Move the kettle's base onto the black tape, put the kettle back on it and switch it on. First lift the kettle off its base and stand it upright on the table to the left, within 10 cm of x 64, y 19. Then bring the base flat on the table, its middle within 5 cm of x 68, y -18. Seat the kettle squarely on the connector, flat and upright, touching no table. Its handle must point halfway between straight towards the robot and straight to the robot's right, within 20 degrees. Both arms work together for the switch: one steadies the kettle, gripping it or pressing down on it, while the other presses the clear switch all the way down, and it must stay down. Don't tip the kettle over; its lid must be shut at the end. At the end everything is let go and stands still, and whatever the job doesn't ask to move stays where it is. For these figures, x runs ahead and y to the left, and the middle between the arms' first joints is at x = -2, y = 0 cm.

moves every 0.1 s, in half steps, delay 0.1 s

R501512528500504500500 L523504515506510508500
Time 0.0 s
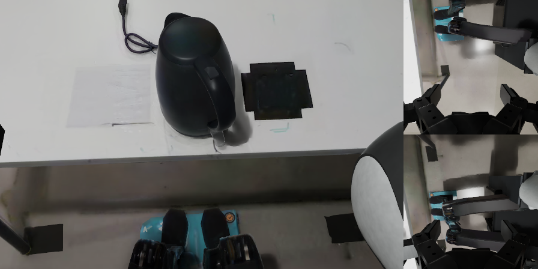C560 R560641296499600495502495400085e561572179 L434637295501600501504501400085e437573174

R503522556500506500500 L544510530511520517500
R503522550 L541510526509514515500
R501518548500506500500 L533512524507510512500
R501514550504508500500 L528506530511516513500
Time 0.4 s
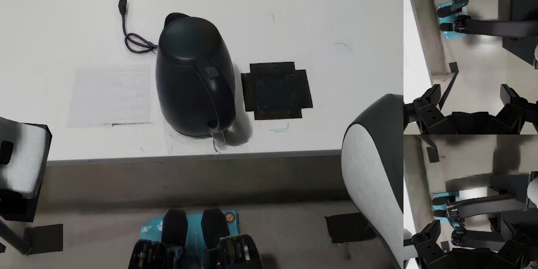C560 R560645304499600495498495400085e560568189 L441638299493599507494507400085e437573175

R501522558502506500500 L542510530511518517500
R503530562498506500500 L550514531511518519500
R503522562500508500500 L548512539515520519500
R500512542 L540508530511514513500
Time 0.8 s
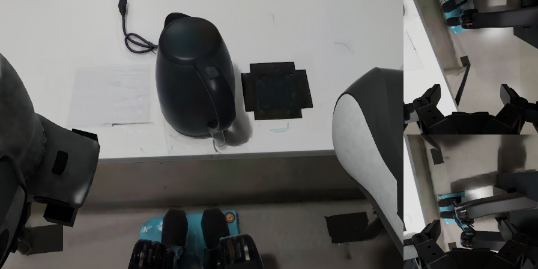C560 R561650316499600496493496400085e560565199 L450640306483597518479514403085e438572177

R500516540500504500500 L539512526509514515500
R500516544500506498500 L542508536511520519500
R502512538 L542508530511516515500
R504518540500504500500 L543510526509514513500
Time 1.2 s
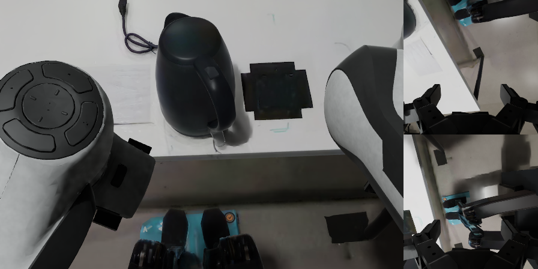C560 R561652323499600497490497401085e560564207 L457641311476593527466518408085e439571179

R504516544502506500500 L538506534513520517500
R503522556502508500500 L554512539515522521500
R501526560500506500500 L556516537513518519500
R501522556500506500500 L546508538513518517500
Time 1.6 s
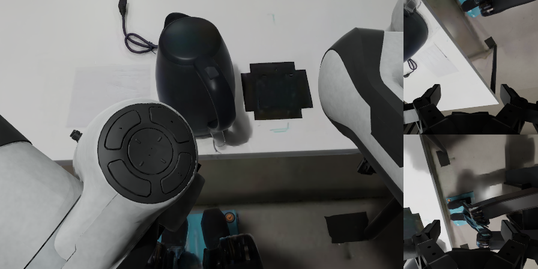C560 R562657334499600498485497401085e560564219 L469644318469586540449521416085e442569184

R501518552500506498500 L546506538513520517500
R501518554500506498500 L550510537513520519500
R503522554500506498500 L550510537513518519500
R503520554500506500500 L548508539513518517500
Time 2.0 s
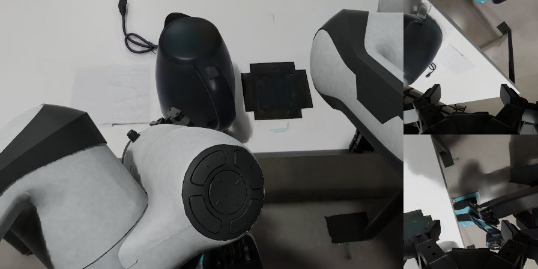C560 R562661344500600498481498402085e561565229 L477645324466579551436521426085e446568189

R503520552502506500500 L548510537513518517500
R501518550502506500500 L546510534513518517500
R501520548500506500500 L548510535513518517500
R501518548500506500500 L546508534511518515500
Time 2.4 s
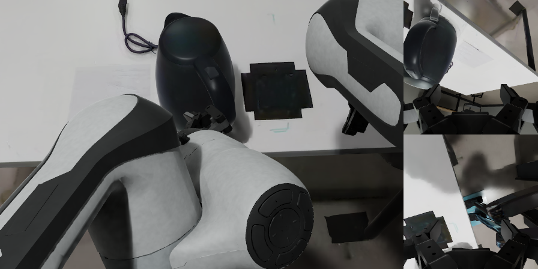C560 R562665355499600499477499403085e561568241 L488648332464568564423517439085e451566198

R503518548500506498500 L544508534511518515500
R504516542 L544508532511516515500
R502516540500504500500 L544508532513516513500
R500514538500506500500 L540508530511514513500
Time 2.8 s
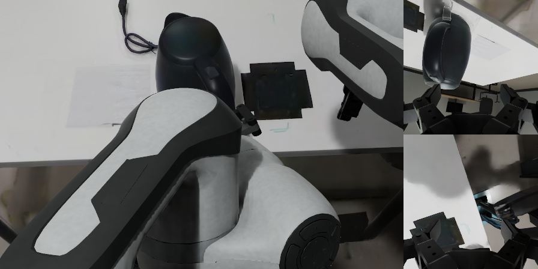C560 R563669364500600499473499404085e562571250 L497649338466559574414513451085e453566206

R500514536 L539508528509514513500
R502512532500504500500 L537506526509514513500
R503512528 L535504524509512511500
R503510526500504500500 L529504522508510508500
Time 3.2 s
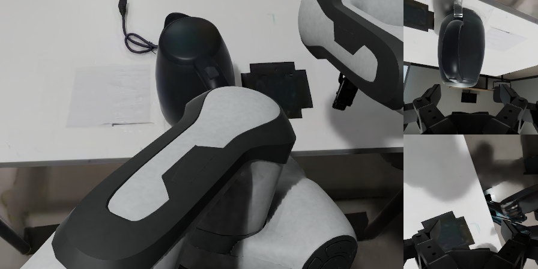C560 R563672371500600499470499405085e562574256 L504650343469551580409508460085e453565215

R501510526 L527506519506510506500
R499506516 L517502513504506504500
R499504514 L513502511504504504500
R499504512500502498500 L516500509506506504500
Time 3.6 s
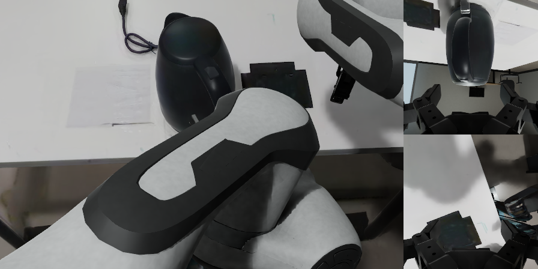C560 R563674375500600500469500405085e562577260 L509651346472546584406504467085e451566224

R501506516 L517502511506506504500
R501506510 L508504506
R502502504 L510502507502502502500
L514500509502506504500
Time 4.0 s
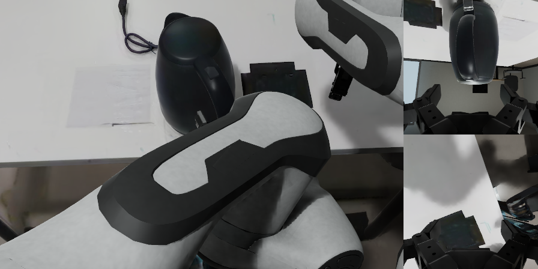C560 R563675378500600500468500405085e562578262 L511652348473543586405502470085e450566227

L516504509504506504500
L514502509502504504500
L510500505
L506498502
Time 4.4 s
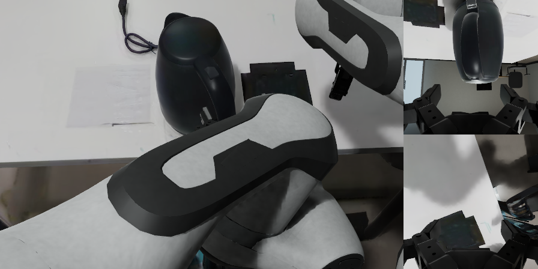C560 R564675378500600500468500405085e562578262 L514652349475541588404500473085e449567231

hold
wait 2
L493510518510492501493
L486520531518484503493
L488532539520482505489
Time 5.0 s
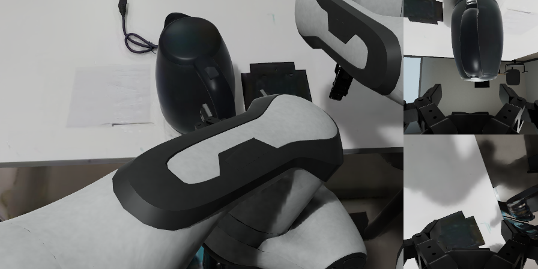C560 R564675378500600500468500405085e562578262 L512653351471537588405500469080e449568235

L488528539520484505493
L486514537520484505489
L488516529518484505494
L490516530516488505492
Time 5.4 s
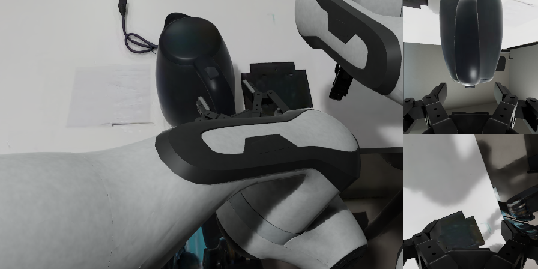C560 R564675378500600500468500405085e562578262 L509658359459523588410501457067e449576253

L490512530514492505500
L489510527512496503494
L491508524510498503500
L495506514506500502500
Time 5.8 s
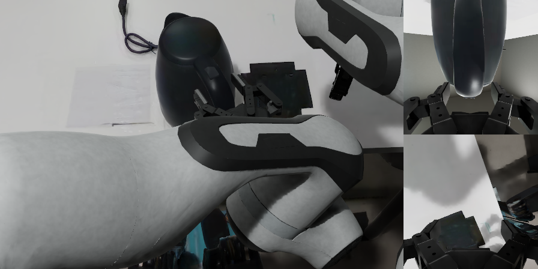C560 R564675378500600500468500405085e562578262 L507661364453514587412503453059e451581261

L495504512506500502500
L495500514506500502500
L493504516506500502500
L495506510
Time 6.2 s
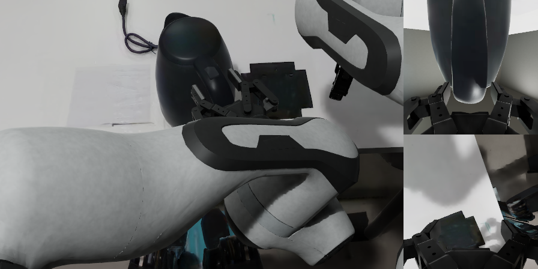C560 R564675378500600500468500405085e562578262 L505662367453510588412503453059e452583263

L498502508504500502500
L497502510504500502500
L495504514506500502500
L495504510
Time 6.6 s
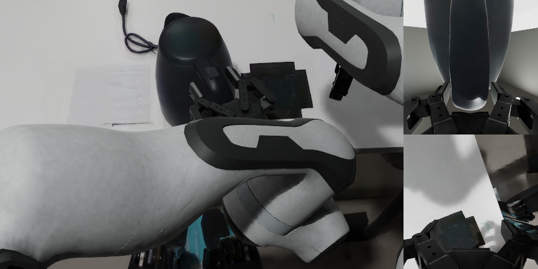C560 R564675378500600500468500405085e562578262 L504663369453507588412502453059e452585265

L500500504502502500460
L502498500500502500460
L500498500500500500460
L498498500500500500460
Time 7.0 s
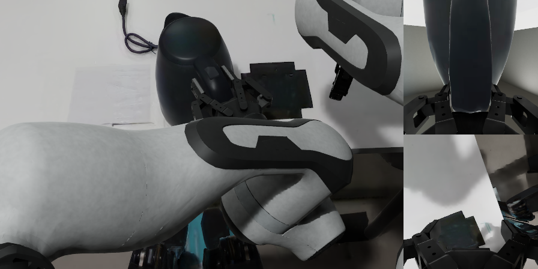C560 R564675378500600500468500405085e562578262 L504663370453506588412503453042e452585266

L498498500500500500463
L498498502500500500464
L498498500500500500464
L498498500500500500464
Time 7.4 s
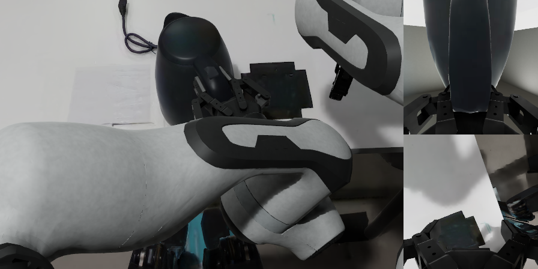C560 R564675378500600500468500405085e562578262 L504663370453506588412503453036e452585266

hold
hold
L498468500
L496438502
L470430504502492502490
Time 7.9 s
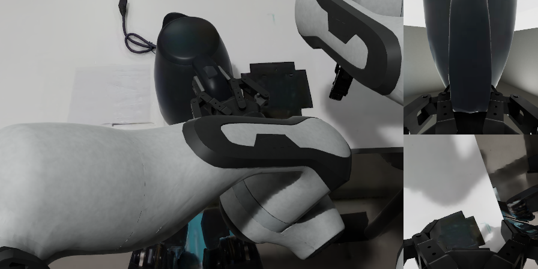C560 R564675378500600500468500405085e562578262 L503661370453507588412503453036e452584264

L446446507504486502490
L442480507502484504490
L442494507502484504490
L442492505504482504490
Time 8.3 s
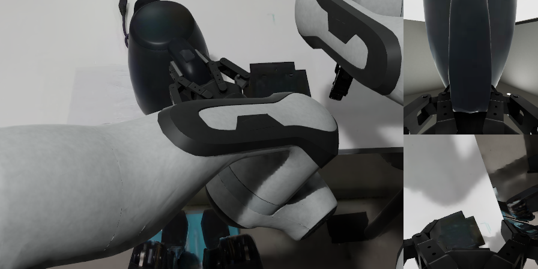C560 R564675378500600500468500405085e562578262 L494653371446506584416502446036e450580260

L432496504504480504490
L458496506504488502490
L460498506502488502490
L452498503504486502490
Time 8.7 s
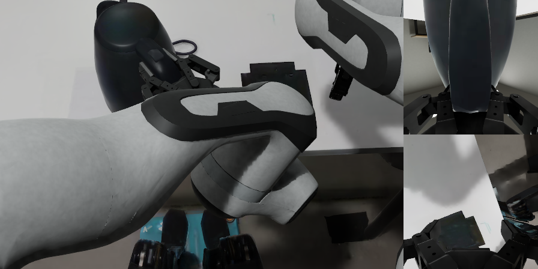C560 R564675378500600500468500405085e562578262 L481654371435504576424500435036e449580261

L428500506504478504490
L453500510502488502490
L464506508502488502490
L462510504504486502490
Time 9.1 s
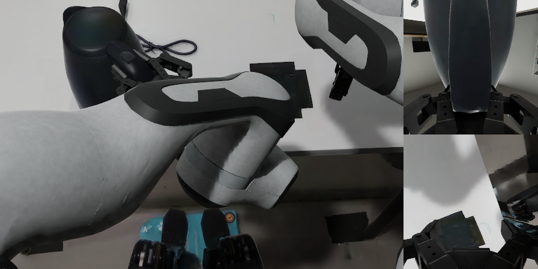C560 R564675378500600500468500405085e562578262 L469656372427503568431500427036e448581262

L442516505504480504490
L461512510502488502490
L492510506
L508514502
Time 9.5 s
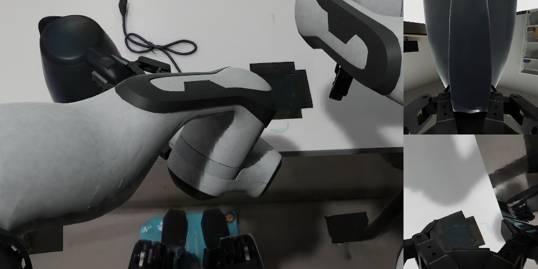C560 R564675378500600500468500405085e562578262 L460660372421502561439500421036e447584266

L504524502
L496522504
L498508508
L504496506
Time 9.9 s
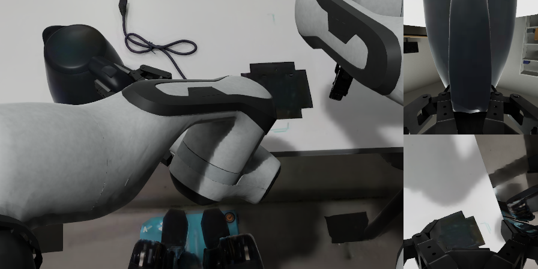C560 R564675378500600500468500405085e562578262 L460666372421502561439500421036e448586268

L506500504
L504504504
L502508504
L502506506
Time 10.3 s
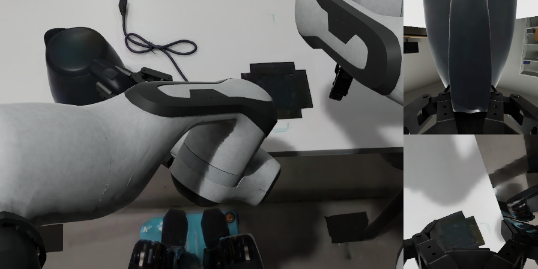C560 R564675378500600500468500405085e562578262 L460668372421502561439500421036e448587269

L502502506
L502500506
L504500504502502502530
L504500504502502502530
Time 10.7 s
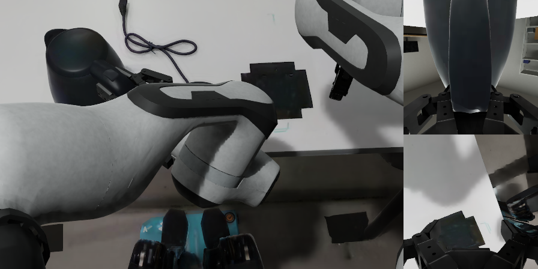C560 R564675378500600500468500405085e562578262 L460668372421501561439500421036e448588270

L504500504502502500530
L502508500498500498523
L500506500498500500514
L500502500500500500505
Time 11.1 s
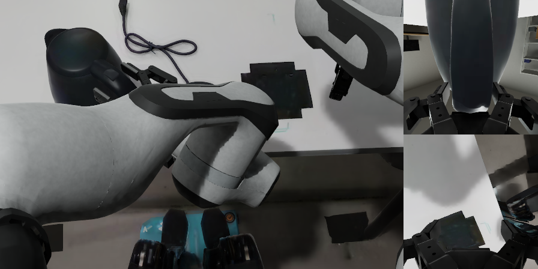C560 R564675378500600500468500405085e562578262 L460668372421500561439500421064e448588270

hold
hold
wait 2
L508476494494506496500
L519450487491512489500
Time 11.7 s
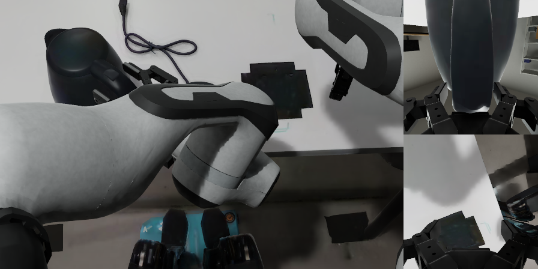C560 R564675378500600500468500405085e562578262 L461668372421501562438500421066e448587268

R476506503500500500495 L515428475485518483500
R452512505500500500495 L508430464483518483500
R452514505 L497458472489514489500
R452516507500500500493 L488472469488512491500
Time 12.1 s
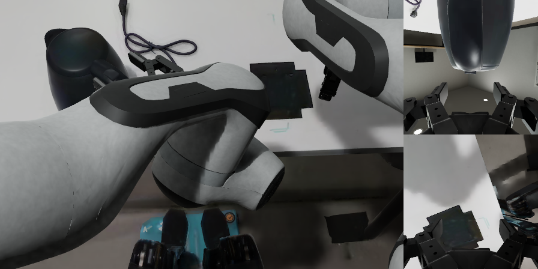C560 R559675378500600500468500405080e561579262 L464656369429513569430500428066e445575254

R450514507500502502493 L482478463484514491500
R431516508 L476466455485514489500
R427520508500500500493 L475460451487514489500
R435520511500500500493 L476474453485514489500
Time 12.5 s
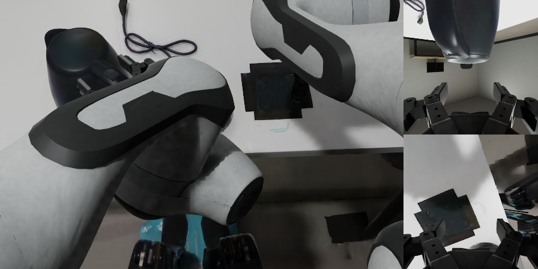C560 R547679378500600499467499405073e558580264 L461649362437523574424498435066e445567234

R437518511 L470476454485514489500
R433516511500500500493 L470470454487512489500
R433516509500500500493 L476472453487514489500
R435518509 L474474453485514489500
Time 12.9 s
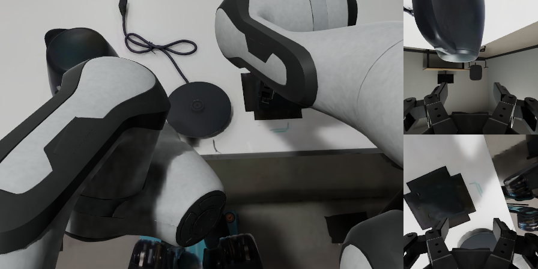C560 R533682380500600499468499405063e554583267 L457643354447535577417498444066e449565212

R435520509500500500493 L472470452485514489500
R435518511502500500493 L474470453485512489500
R433516511 L478472453487514489500
R435524509500500500495 L480476457487512489500
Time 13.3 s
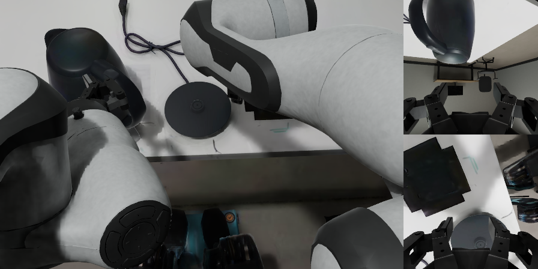C560 R520686381500600500468500405051e549586270 L451637345457546577412498452066e449567194

R440530507498500500495 L480476461489510489500
R446530507 L486482467490510491500
R468516506 L493488478494508494500
R480516505 L499496490
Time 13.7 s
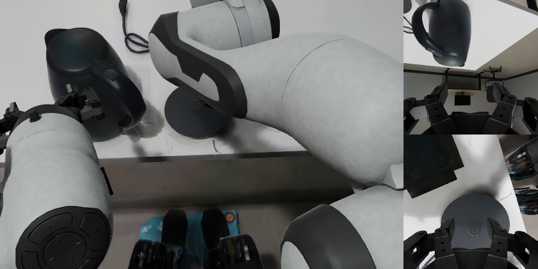C560 R507692381500600499468499405046e544591274 L447633337466555576409499460066e443569183

R486522503
R480530503
R480524503
R488514503
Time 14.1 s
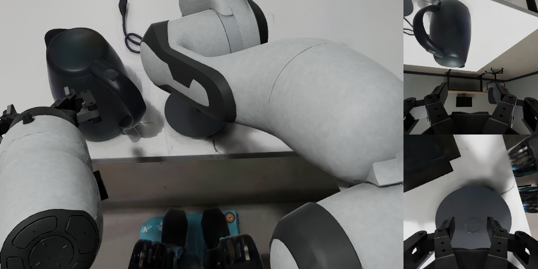C560 R503696382500600499468499405046e542594276 L447632336467556576408500461066e441570182

R492512504
R492514504
R488514501
R488512501
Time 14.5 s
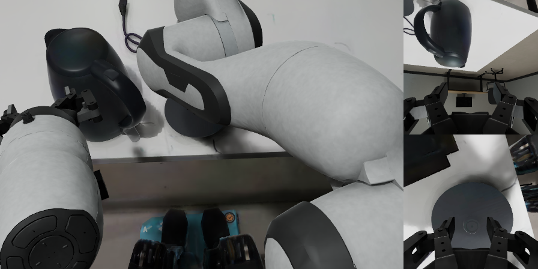C560 R500699382500600499468499405046e541595277 L447632336468556576408500461066e441570182

R490510503
R496508504
R500502504
hold
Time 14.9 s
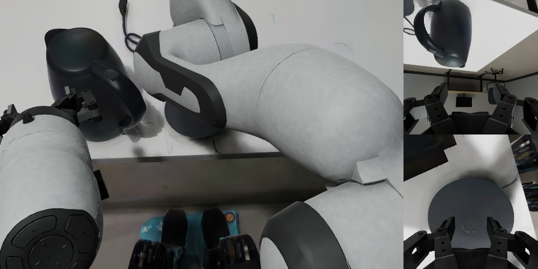C560 R499701382500600499468499405046e541596278 L447632336468556576408500461066e441570182

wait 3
R496506500
R494510500
R494512500
R496510502
R498504502502500500460
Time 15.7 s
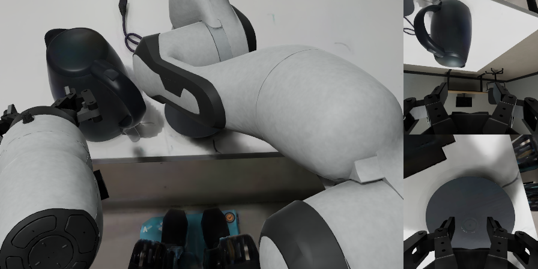C560 R498702382500600499468499405046e540597278 L447632336468556576408500461066e441570182

R498502502502500500460
R498502500500502500460
R500502498500502500467
R500502498500500500473
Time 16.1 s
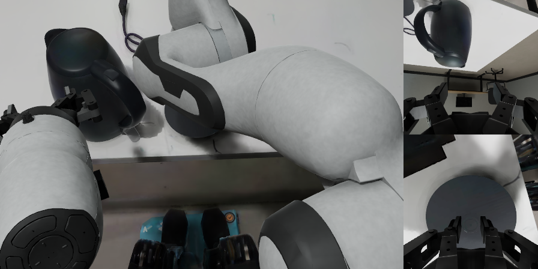C560 R498703382500600500467500405027e540597278 L447632336468556576408500461066e441570182

R500502500500500500473
R516484503500500500473
R532468506
R558470511
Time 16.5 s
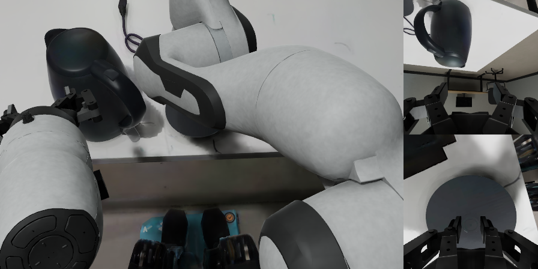C560 R500702382500600500467500405027e541597278 L447632336468556576408500461066e441570182

R569484514
R567504516
R563502515
R561494515
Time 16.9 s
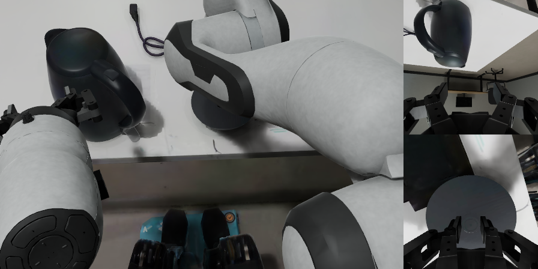C560 R512699385500600499467500406027e545595278 L447632336468556576408500461066e441570182

R563494515
R567496516
R563498515
R557498513
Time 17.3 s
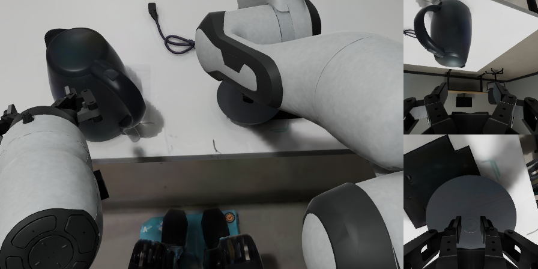C560 R527699388500600500467500405027e550594278 L447632336468556576408500461066e441570182

R536496510
R526500509
R524502509
R532502510
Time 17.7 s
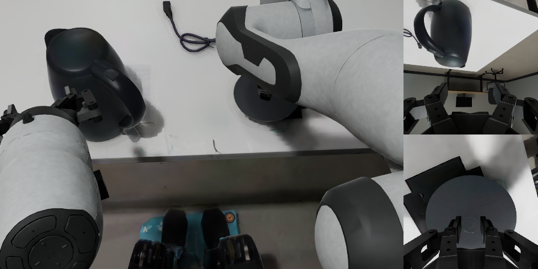C560 R534699389500600500467500405027e553595279 L447632336468556576408500461066e441570182

R528500509
R516498507
R508500504
R504504504
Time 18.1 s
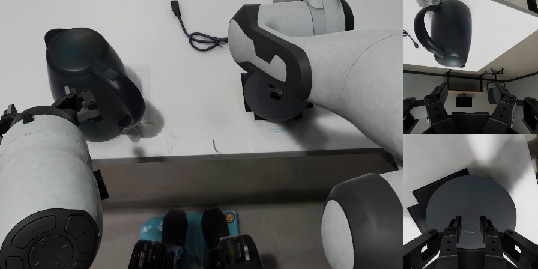C560 R540700391500600500467500405027e555595280 L447632336468556576408500461066e441570182

R504508504
R500512504
R502514504
R502508504
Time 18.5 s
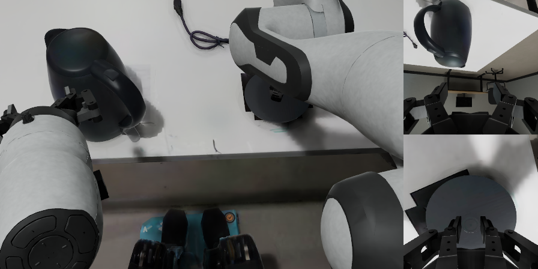C560 R540702391500600499467499405027e555596280 L447632336468556576408500461066e441570182

hold
hold
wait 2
R500500502500500500525
R500500502500500500525
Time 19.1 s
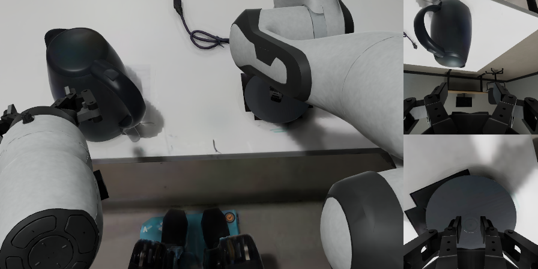C560 R541703391500600500467500405027e555596280 L447632336468556576408500461066e441570182

R500500500500500500525
R500496500500500500517
R494470496502500502512
R488446491
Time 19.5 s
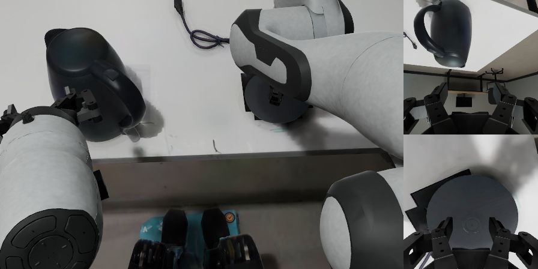C560 R541703391500600500467500405052e555597281 L447632336468556576408500461066e441570182

R457432474507506514505
R430440458511510525500
R421452450516510531500
R427452450517510529500
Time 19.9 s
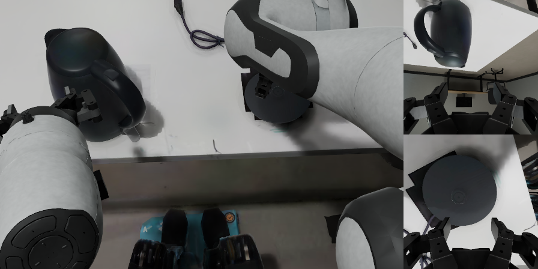C560 R532691388490599505464501407058e555588273 L447632336468556576408500461066e441570182

R426446454517512529500
R424446452515510529500
R422446452515510529506
R426448454515510529506
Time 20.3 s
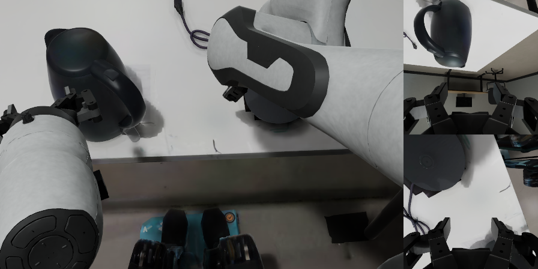C560 R514678378469593520455503411059e555576259 L447632336468556576408500461066e441570182

R426446454517510529505
R424446454517510529500
R424446452517510529500
R424446454515512529500
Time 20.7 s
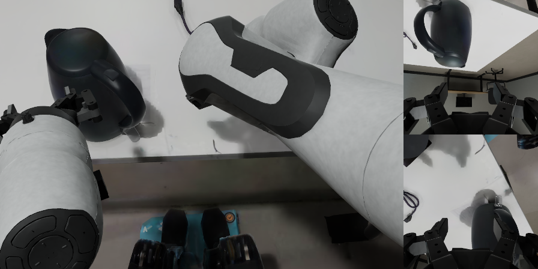C560 R500668370454583531448503415065e554571248 L447632336468556576408500461066e441570182

R428448456515512527500
R430450458515510525500
R442458465513508523505
R453466472511506519505
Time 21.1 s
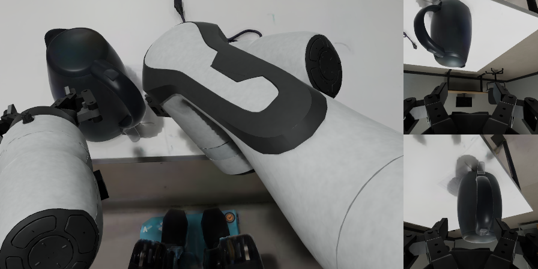C560 R483655361441567545440500420066e551567237 L447632336468556576408500461066e441570182

R479484487506504508500
R494496496
hold
hold
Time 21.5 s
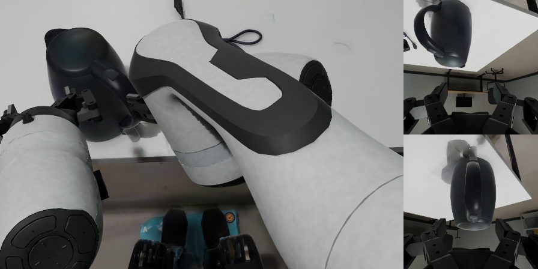C560 R479652358438562549438500422070e550566234 L447632336468556576408500461066e441570182

hold
hold
hold
hold
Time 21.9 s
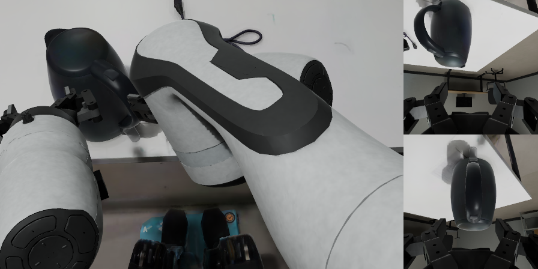C560 R479652358438562548438500421070e550567234 L447632336468556576408500461066e441570182

R488512507509498513500
R475522515519498525500
R469530522524500531500
R471530526526500531500
R471524525526500531495
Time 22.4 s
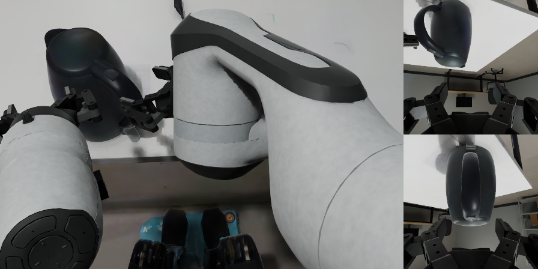C560 R474657360429546553439499420070e550568241 L447632336468556576408500461066e441570182

R475524521525500529495
R477522517521500525495
R477518517519502523500
R477516517515502519500
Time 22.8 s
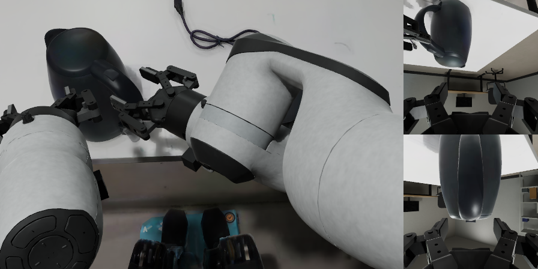C560 R469661364422524558440499420065e551572249 L447632336468556576408500461066e441570182

R477516517513500517500
R479510517509500511500
R483506519508502508500
R489502511504502504500
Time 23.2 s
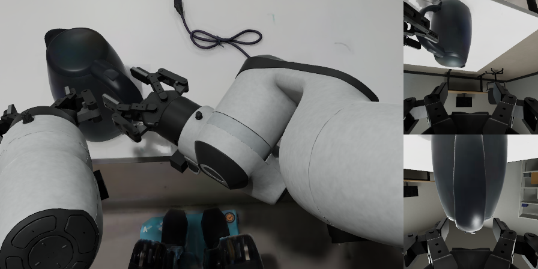C560 R464664368420508560440499420063e552576258 L447632336468556576408500461066e441570182

R487502509504500504494
R489504509504502504494
R487504511506502504500
R492506508
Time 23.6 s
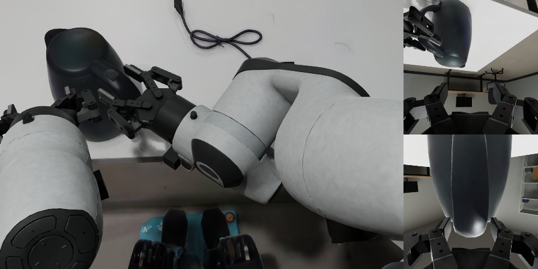C560 R462665369420504560440499420056e551578261 L447632336468556576408500461066e441570182

R494502508502500502500
R491500510504500504500
R487504509
R494506508502502502460
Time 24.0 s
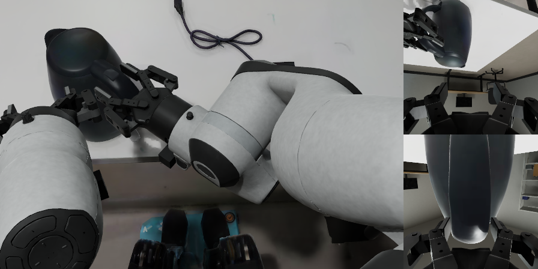C560 R460665370420501560440499420056e551580263 L447632336468556576408500461066e441570182

R498500506500502500460
R498496502502500500460
R498500500500500498460
R500500500500500500464
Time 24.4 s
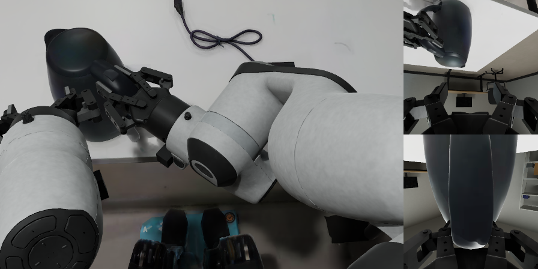C560 R459666371420500560440499420036e551581265 L447632336468556576408500461066e441570182

R500500502500500500464
R500500502500500500464
hold
hold
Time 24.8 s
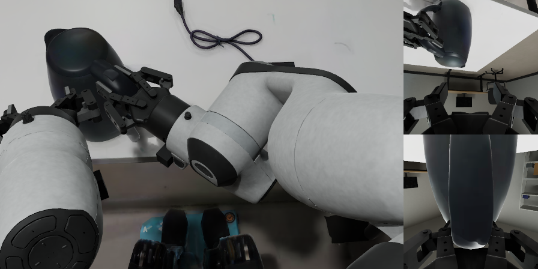C560 R459666371420500560440499420036e551581264 L447632336468556576408500461066e441570182

hold
R500470500
R500440500
R500438500
R512432501 L518510501502504500494
R526444501502500502490 L538520502502508502494
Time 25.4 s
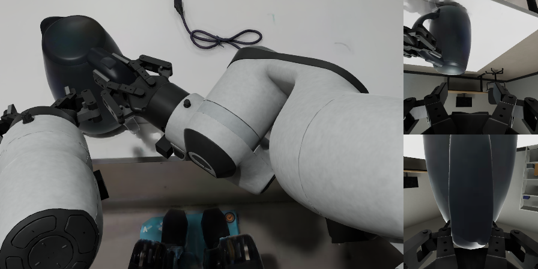C560 R459657372420501560440500420036e551577259 L448632336468556576408500461065e441570182

R538432504 L550526505502508500500
R552442507502502502490 L556528509502510500490
R560474503500502502490 L560528509502512500490
R572498506500502502490 L566534507502514500494
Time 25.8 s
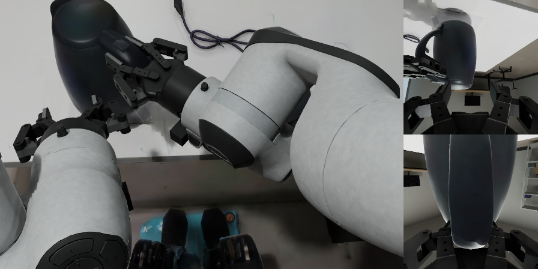C560 R468649373421502561439500421036e552573253 L458637336474555579405500469053e443569184

R546490504 L542520506502508500500
R532478504502500502490 L540518510504508500491
R532480502 L550524509504510500490
R554488505500502502490 L572536508502514498492
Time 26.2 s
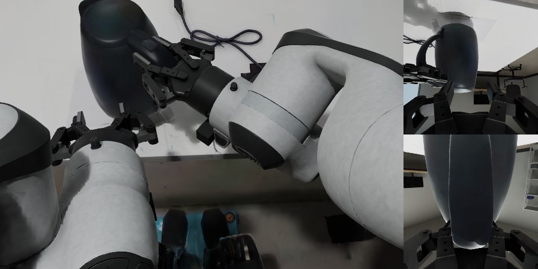C560 R477650374422502562438500422036e554572251 L466641337479554582403500475049e446568188

R544488504 L544520508502508500500
R528486501 L540516510502508500491
R524484499 L552524509502510500491
R542484504502502502490 L574536508502514498494
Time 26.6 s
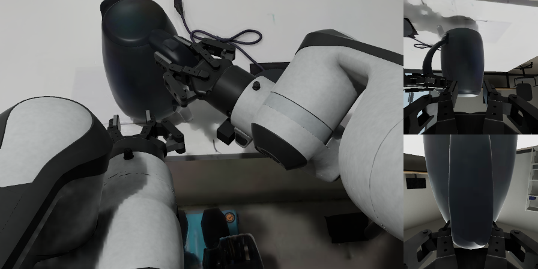C560 R486650375422503563437500422036e556571250 L478648338486552584401500484034e449567194

R534484504 L544520508504506498500
R526484501 L538516508504508500492
R528486499 L552522507502512500492
R542486504 L564530507502512498495
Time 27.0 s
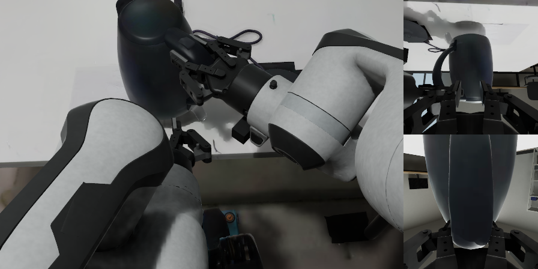C560 R493650376423504564436500423036e558571249 L488653338493551586400500492026e449566201

R552486507502502502490 L559528511504510500494
R546484504 L560526509504512500494
R530484502 L546518506502508498500
R538484502502500502490 L540518508502506498495
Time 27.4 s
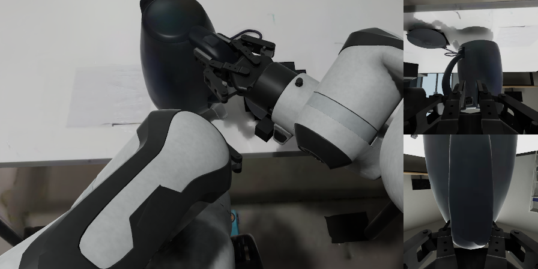C560 R502650377424504565435500424036e559571248 L499658339500550587400500500017e449565210

R544488502 L544520508502508500495
R558486505502502502490 L562526509504512498492
R564484507 L561528511504512498495
R554486505500502502490 L555522515502512498492
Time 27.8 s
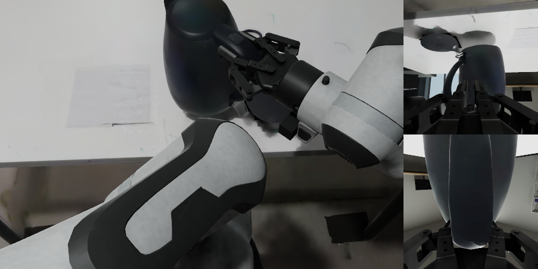C560 R512650378425505566434501425036e561570248 L508663340505549587400500506011e448565218

R550486503 L557520515502510500495
R552486505 L557520519504510500495
R552486505502500502490 L557522519504510498500
R550488507 L555520521504508496500
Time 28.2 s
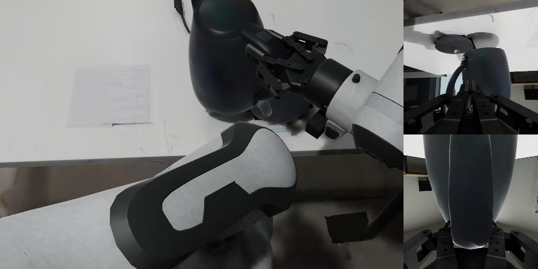C560 R525651379426506567433500426036e564570247 L521668343513547587401499515002e448567231

R546486506502502502490 L553518523506506498500
R542484506 L553516521506506498499
R542486506 L553518521506506498499
R538488506 L549514525506506496499
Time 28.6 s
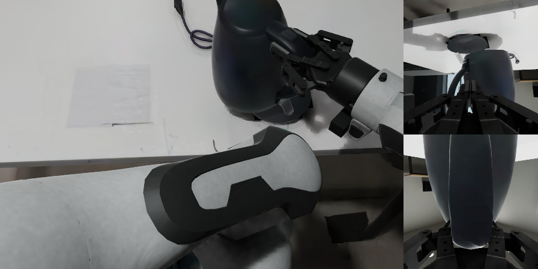C560 R535651380427507568432501427036e566570248 L531672347518544588402500520001e449570243

R536488506502500502490 L549514527506506496499
R532488506 L547514524504506498499
R528484503 L545512526504506498499
R528484505502500504490 L541512524504504498499
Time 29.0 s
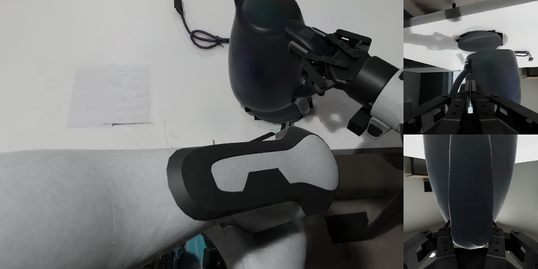C560 R542651381428507569431501427036e568571248 L539674351522541589403500524001e450575252

R528488503 L539512524504504498499
R526488503 L537512520504504498499
R524486503502500502490 L535508520504504498499
R516486503 L529508518504504498499
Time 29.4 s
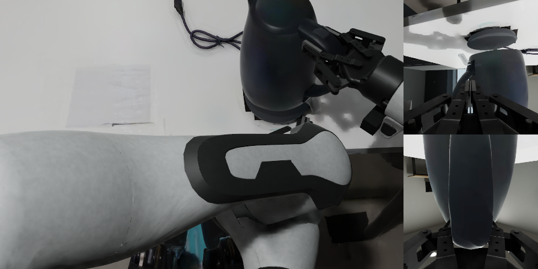C560 R548651382428507569431501428036e570571249 L547677356526538589404500528001e452580259

R504486502 L529508516
R496486500 L519506511
R496486500 L517504511502502500499
R498486500 L516504509
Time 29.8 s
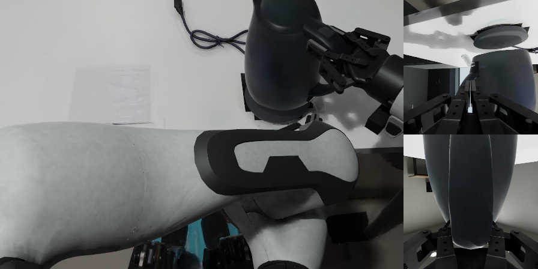C560 R550651382428507569431501428036e570572249 L551678358528536589405500530001e453584263

R498486500 L517506511
R500488500 L512506507
R500494500 L512502507502500498499
L514502507
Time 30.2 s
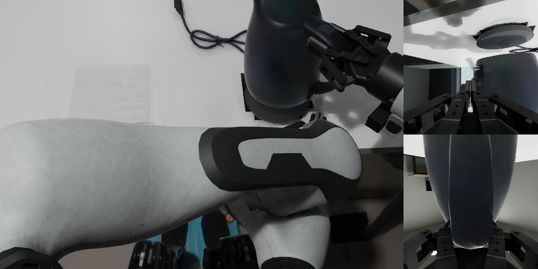C560 R550650382428506569431501428036e570571249 L553679359529536589405500531001e454585265

L518504509502502498499
L516506509
L508502506
L504502502
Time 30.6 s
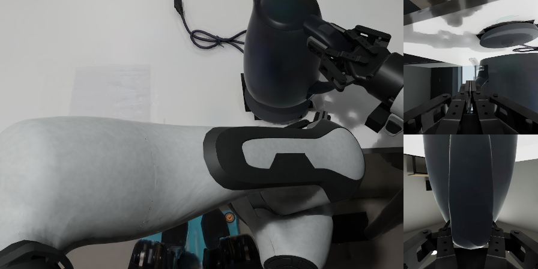C560 R549649382428506569431501428036e570571249 L555680360530535589405500532001e455587266

hold
hold
hold
hold
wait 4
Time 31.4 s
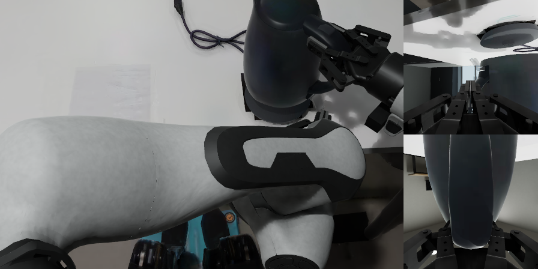C560 R549649382428506569431501428036e570571249 L556680361530534589405500532001e455587267

hold
R500506500 L502504502
R500512498 L504510504
R500512498 L504510504
R498512500 L504510504
R498512500 L502510506
R498512500 L504510504
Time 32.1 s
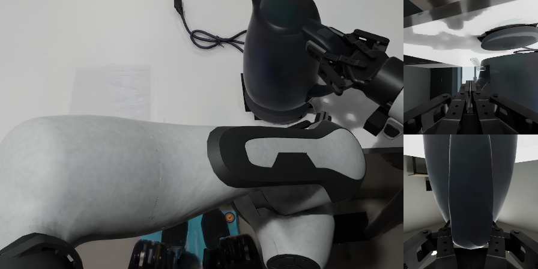C560 R549651382428506569431501428036e570572250 L556682361530535589405500532001e456589268

R498514498 L504512504
R498512500 L504510504
R500510500 L502508504
R498512500 L502510504
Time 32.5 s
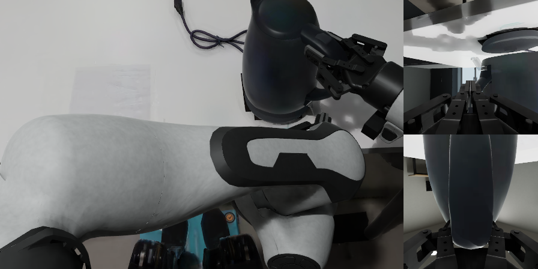C560 R549654381428506569431501428036e571572250 L557684362530535589405500532001e456590270

R498512500 L504510504
R498512500 L506508504
R500514500 L504510504
R500514500 L504510504
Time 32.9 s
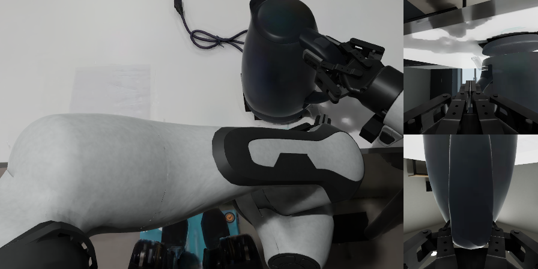C560 R549656381428506569431501428036e571573252 L557687363530535589405500532001e457592271

R500510500 L502508504
R500512500 L504510504
R500512500 L504510504
R500512500 L504510504
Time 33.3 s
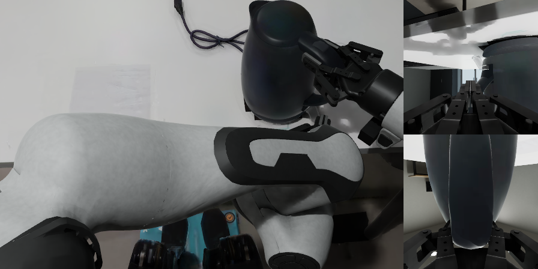C560 R549658381428506569431501428036e571574253 L558689364530535589405500532001e458594272

R500512502 L504510504
R500512502 L504508504
R500512502 L504508504
R500514500 L504510504
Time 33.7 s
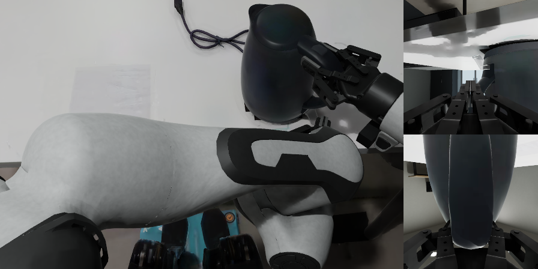C560 R549660381428506569430501428036e572574254 L559691364530535589405500532001e458596274

R500518500 L504510504
R500520500 L504508504
R498522500 L504508504
R498522500 L504510506
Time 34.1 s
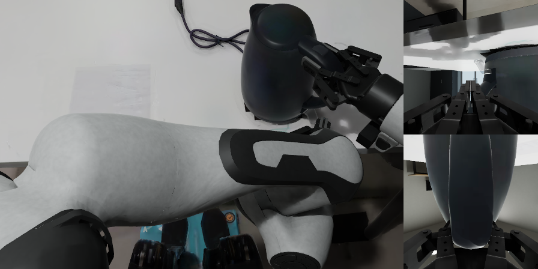C560 R549661381428505569431501428036e572575255 L559693365530535589405500532001e459597275

R498522500 L502510504
R498524500 L502504502
R498524500
R498526500 L502496500
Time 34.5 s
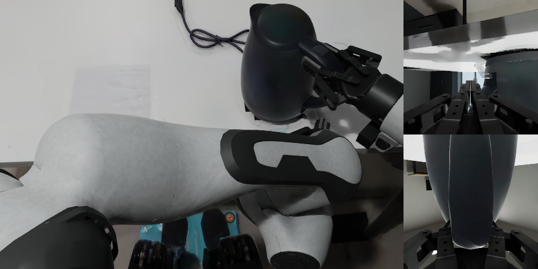C560 R549661381428504569431501428036e572575255 L560695366530535589405500532001e459599276

R498526500
R500500500500500500490 L500500500
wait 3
L500502506
L499506510
L501506512
L503508512
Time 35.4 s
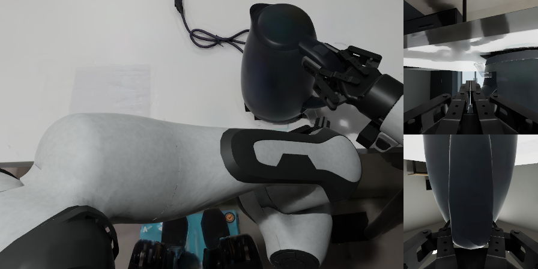C560 R549660381428504569431501428036e572575255 L559695367530534589405500532001e460599276

L503506512
L503506510
L503506510
L503506512
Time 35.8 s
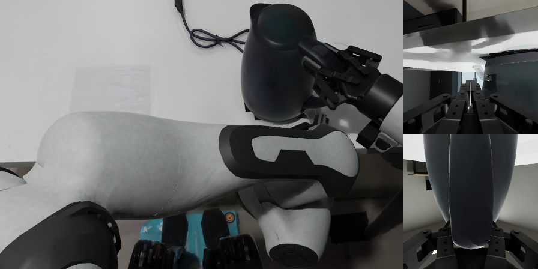C560 R549660381428504569431501428036e572575255 L560696369530534589405500532001e460601277

L503506512
L501508512
L501508510
L502508508
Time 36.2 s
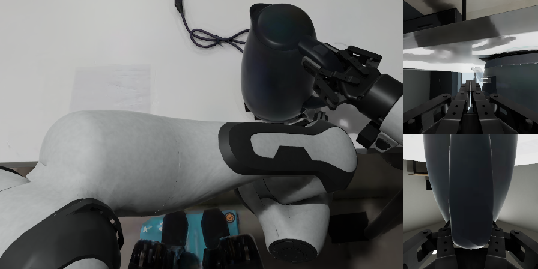C560 R549660381428504569431501428036e572575255 L560697371530534589405500532001e460603278

L502510508
L500512508
L500510506
L500512506
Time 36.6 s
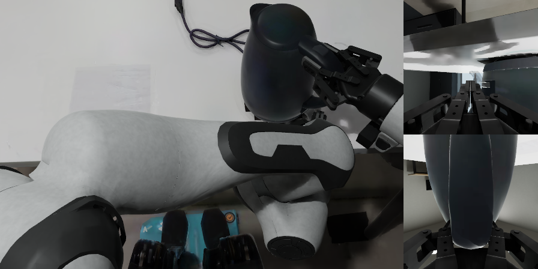C560 R549661381428504569431501428036e572575255 L559699373530534589405500532001e460604279

L498514506
L496514508
L494514508
L494514508e510504499
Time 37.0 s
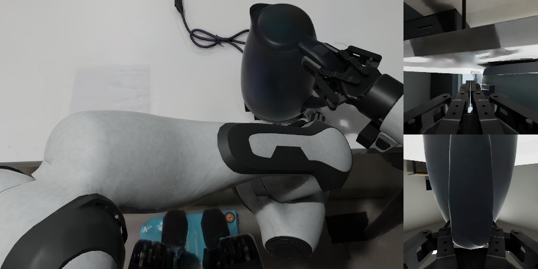C560 R549660381428504569431501428036e572575255 L559700373530534589405500532001e460605280

L494514508e512504499
L500500500
L500500500500500500499
hold
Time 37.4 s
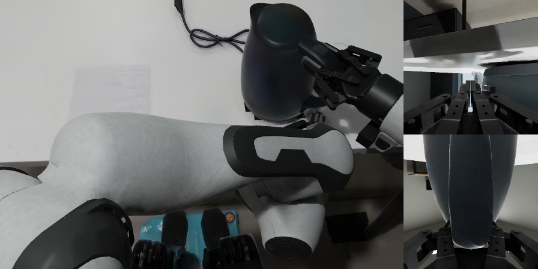C560 R549660381428504570430501428036e572575255 L559701373531534589405500532001e462605279

hold
hold
hold
L505480486
L512456471498498502499
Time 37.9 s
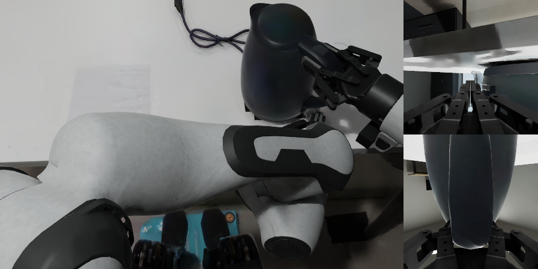C560 R549661381428504569430501428036e572575255 L559701373531534589406500533001e462605279

R500500500500500500530 L509444448
R502500500500500500530 L501450438
R502500500500500500530 L490480457
R502506500498500500523 L490480459
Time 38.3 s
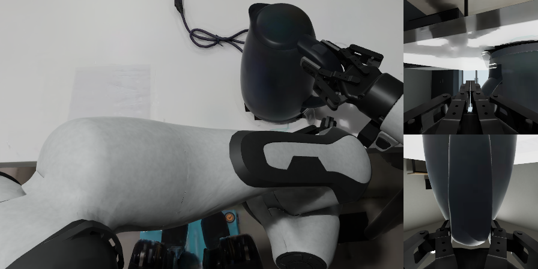C560 R549660381428504569431501428048e572575254 L561691363530535589405500532001e461595272

R500508498498500500514 L494468454
R500506500500500500505 L496468456
R515488487 L496470458
R530472472 L494478462
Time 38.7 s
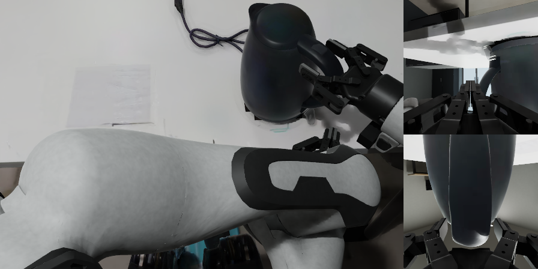C560 R549660381428504569431500428066e572575254 L560686355530534589405500532001e460589267

R544456456 L496484470
R545452452 L497486486
R526470467 L498500504
R521476473 L498504504
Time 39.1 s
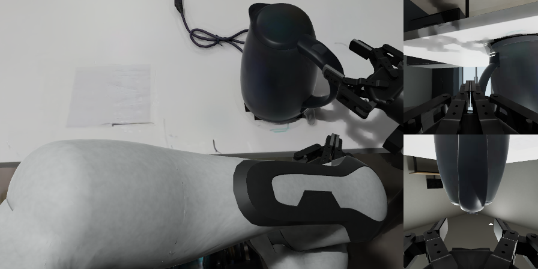C560 R557653374428504570430501428066e572571247 L560683350530534589405500532001e459585263

R519480477 L504500500
R527474473 L504498500
R521478477
R507490486
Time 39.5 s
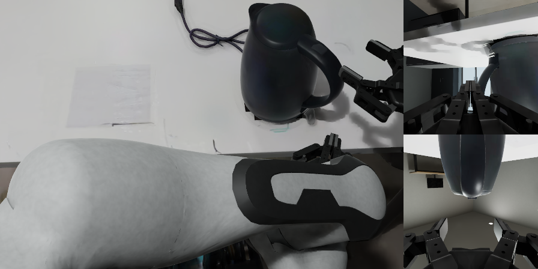C560 R562647369428504570430501428066e571568241 L559683350530535589405500532001e459585263

R505494490
R509492488
R513488487
R511488489
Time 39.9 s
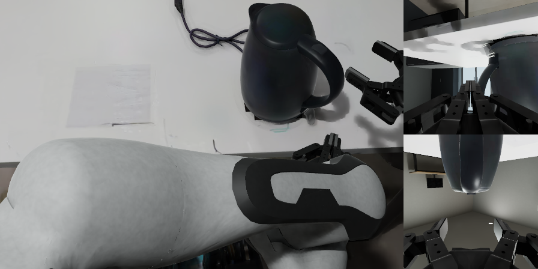C560 R564646367428504569431501428066e571568239 L559683351530535589405500532001e459585263

R509490490
R509492490
R509492488
R504494492
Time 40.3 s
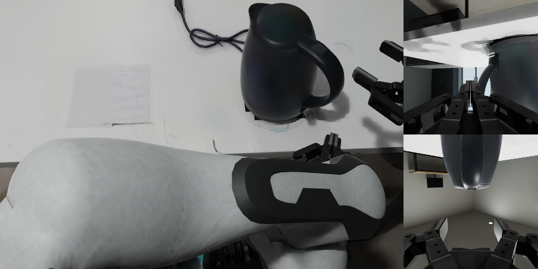C560 R566644365428504569431501428066e570567237 L559683351530535589405500532001e459585263

R500498496
hold
hold
hold
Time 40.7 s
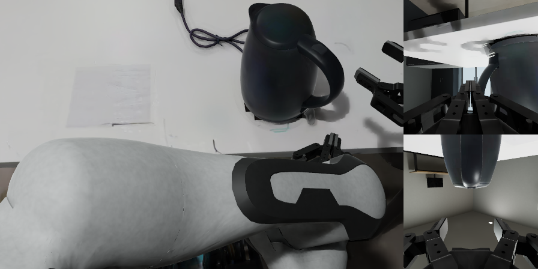C560 R566643365428504569431501428066e570567236 L559683351530535589405500532001e459585263

hold
hold
hold
hold
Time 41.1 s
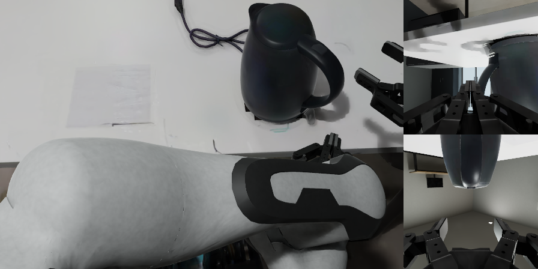C560 R566643365428504569431500428066e570567236 L559683351530535589405500532001e459585263

hold
hold
hold
hold
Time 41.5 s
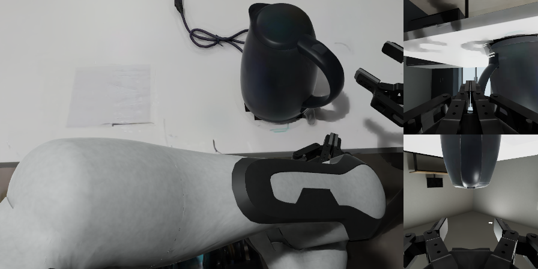C560 R566643365428504569431500428066e570567236 L559683351530535589405500532001e459585263

hold
hold
hold
hold
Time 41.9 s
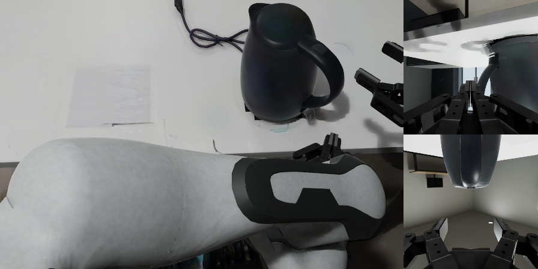C560 R566643365428504569431500428066e570567236 L559683351530535589405500532001e459585263

done
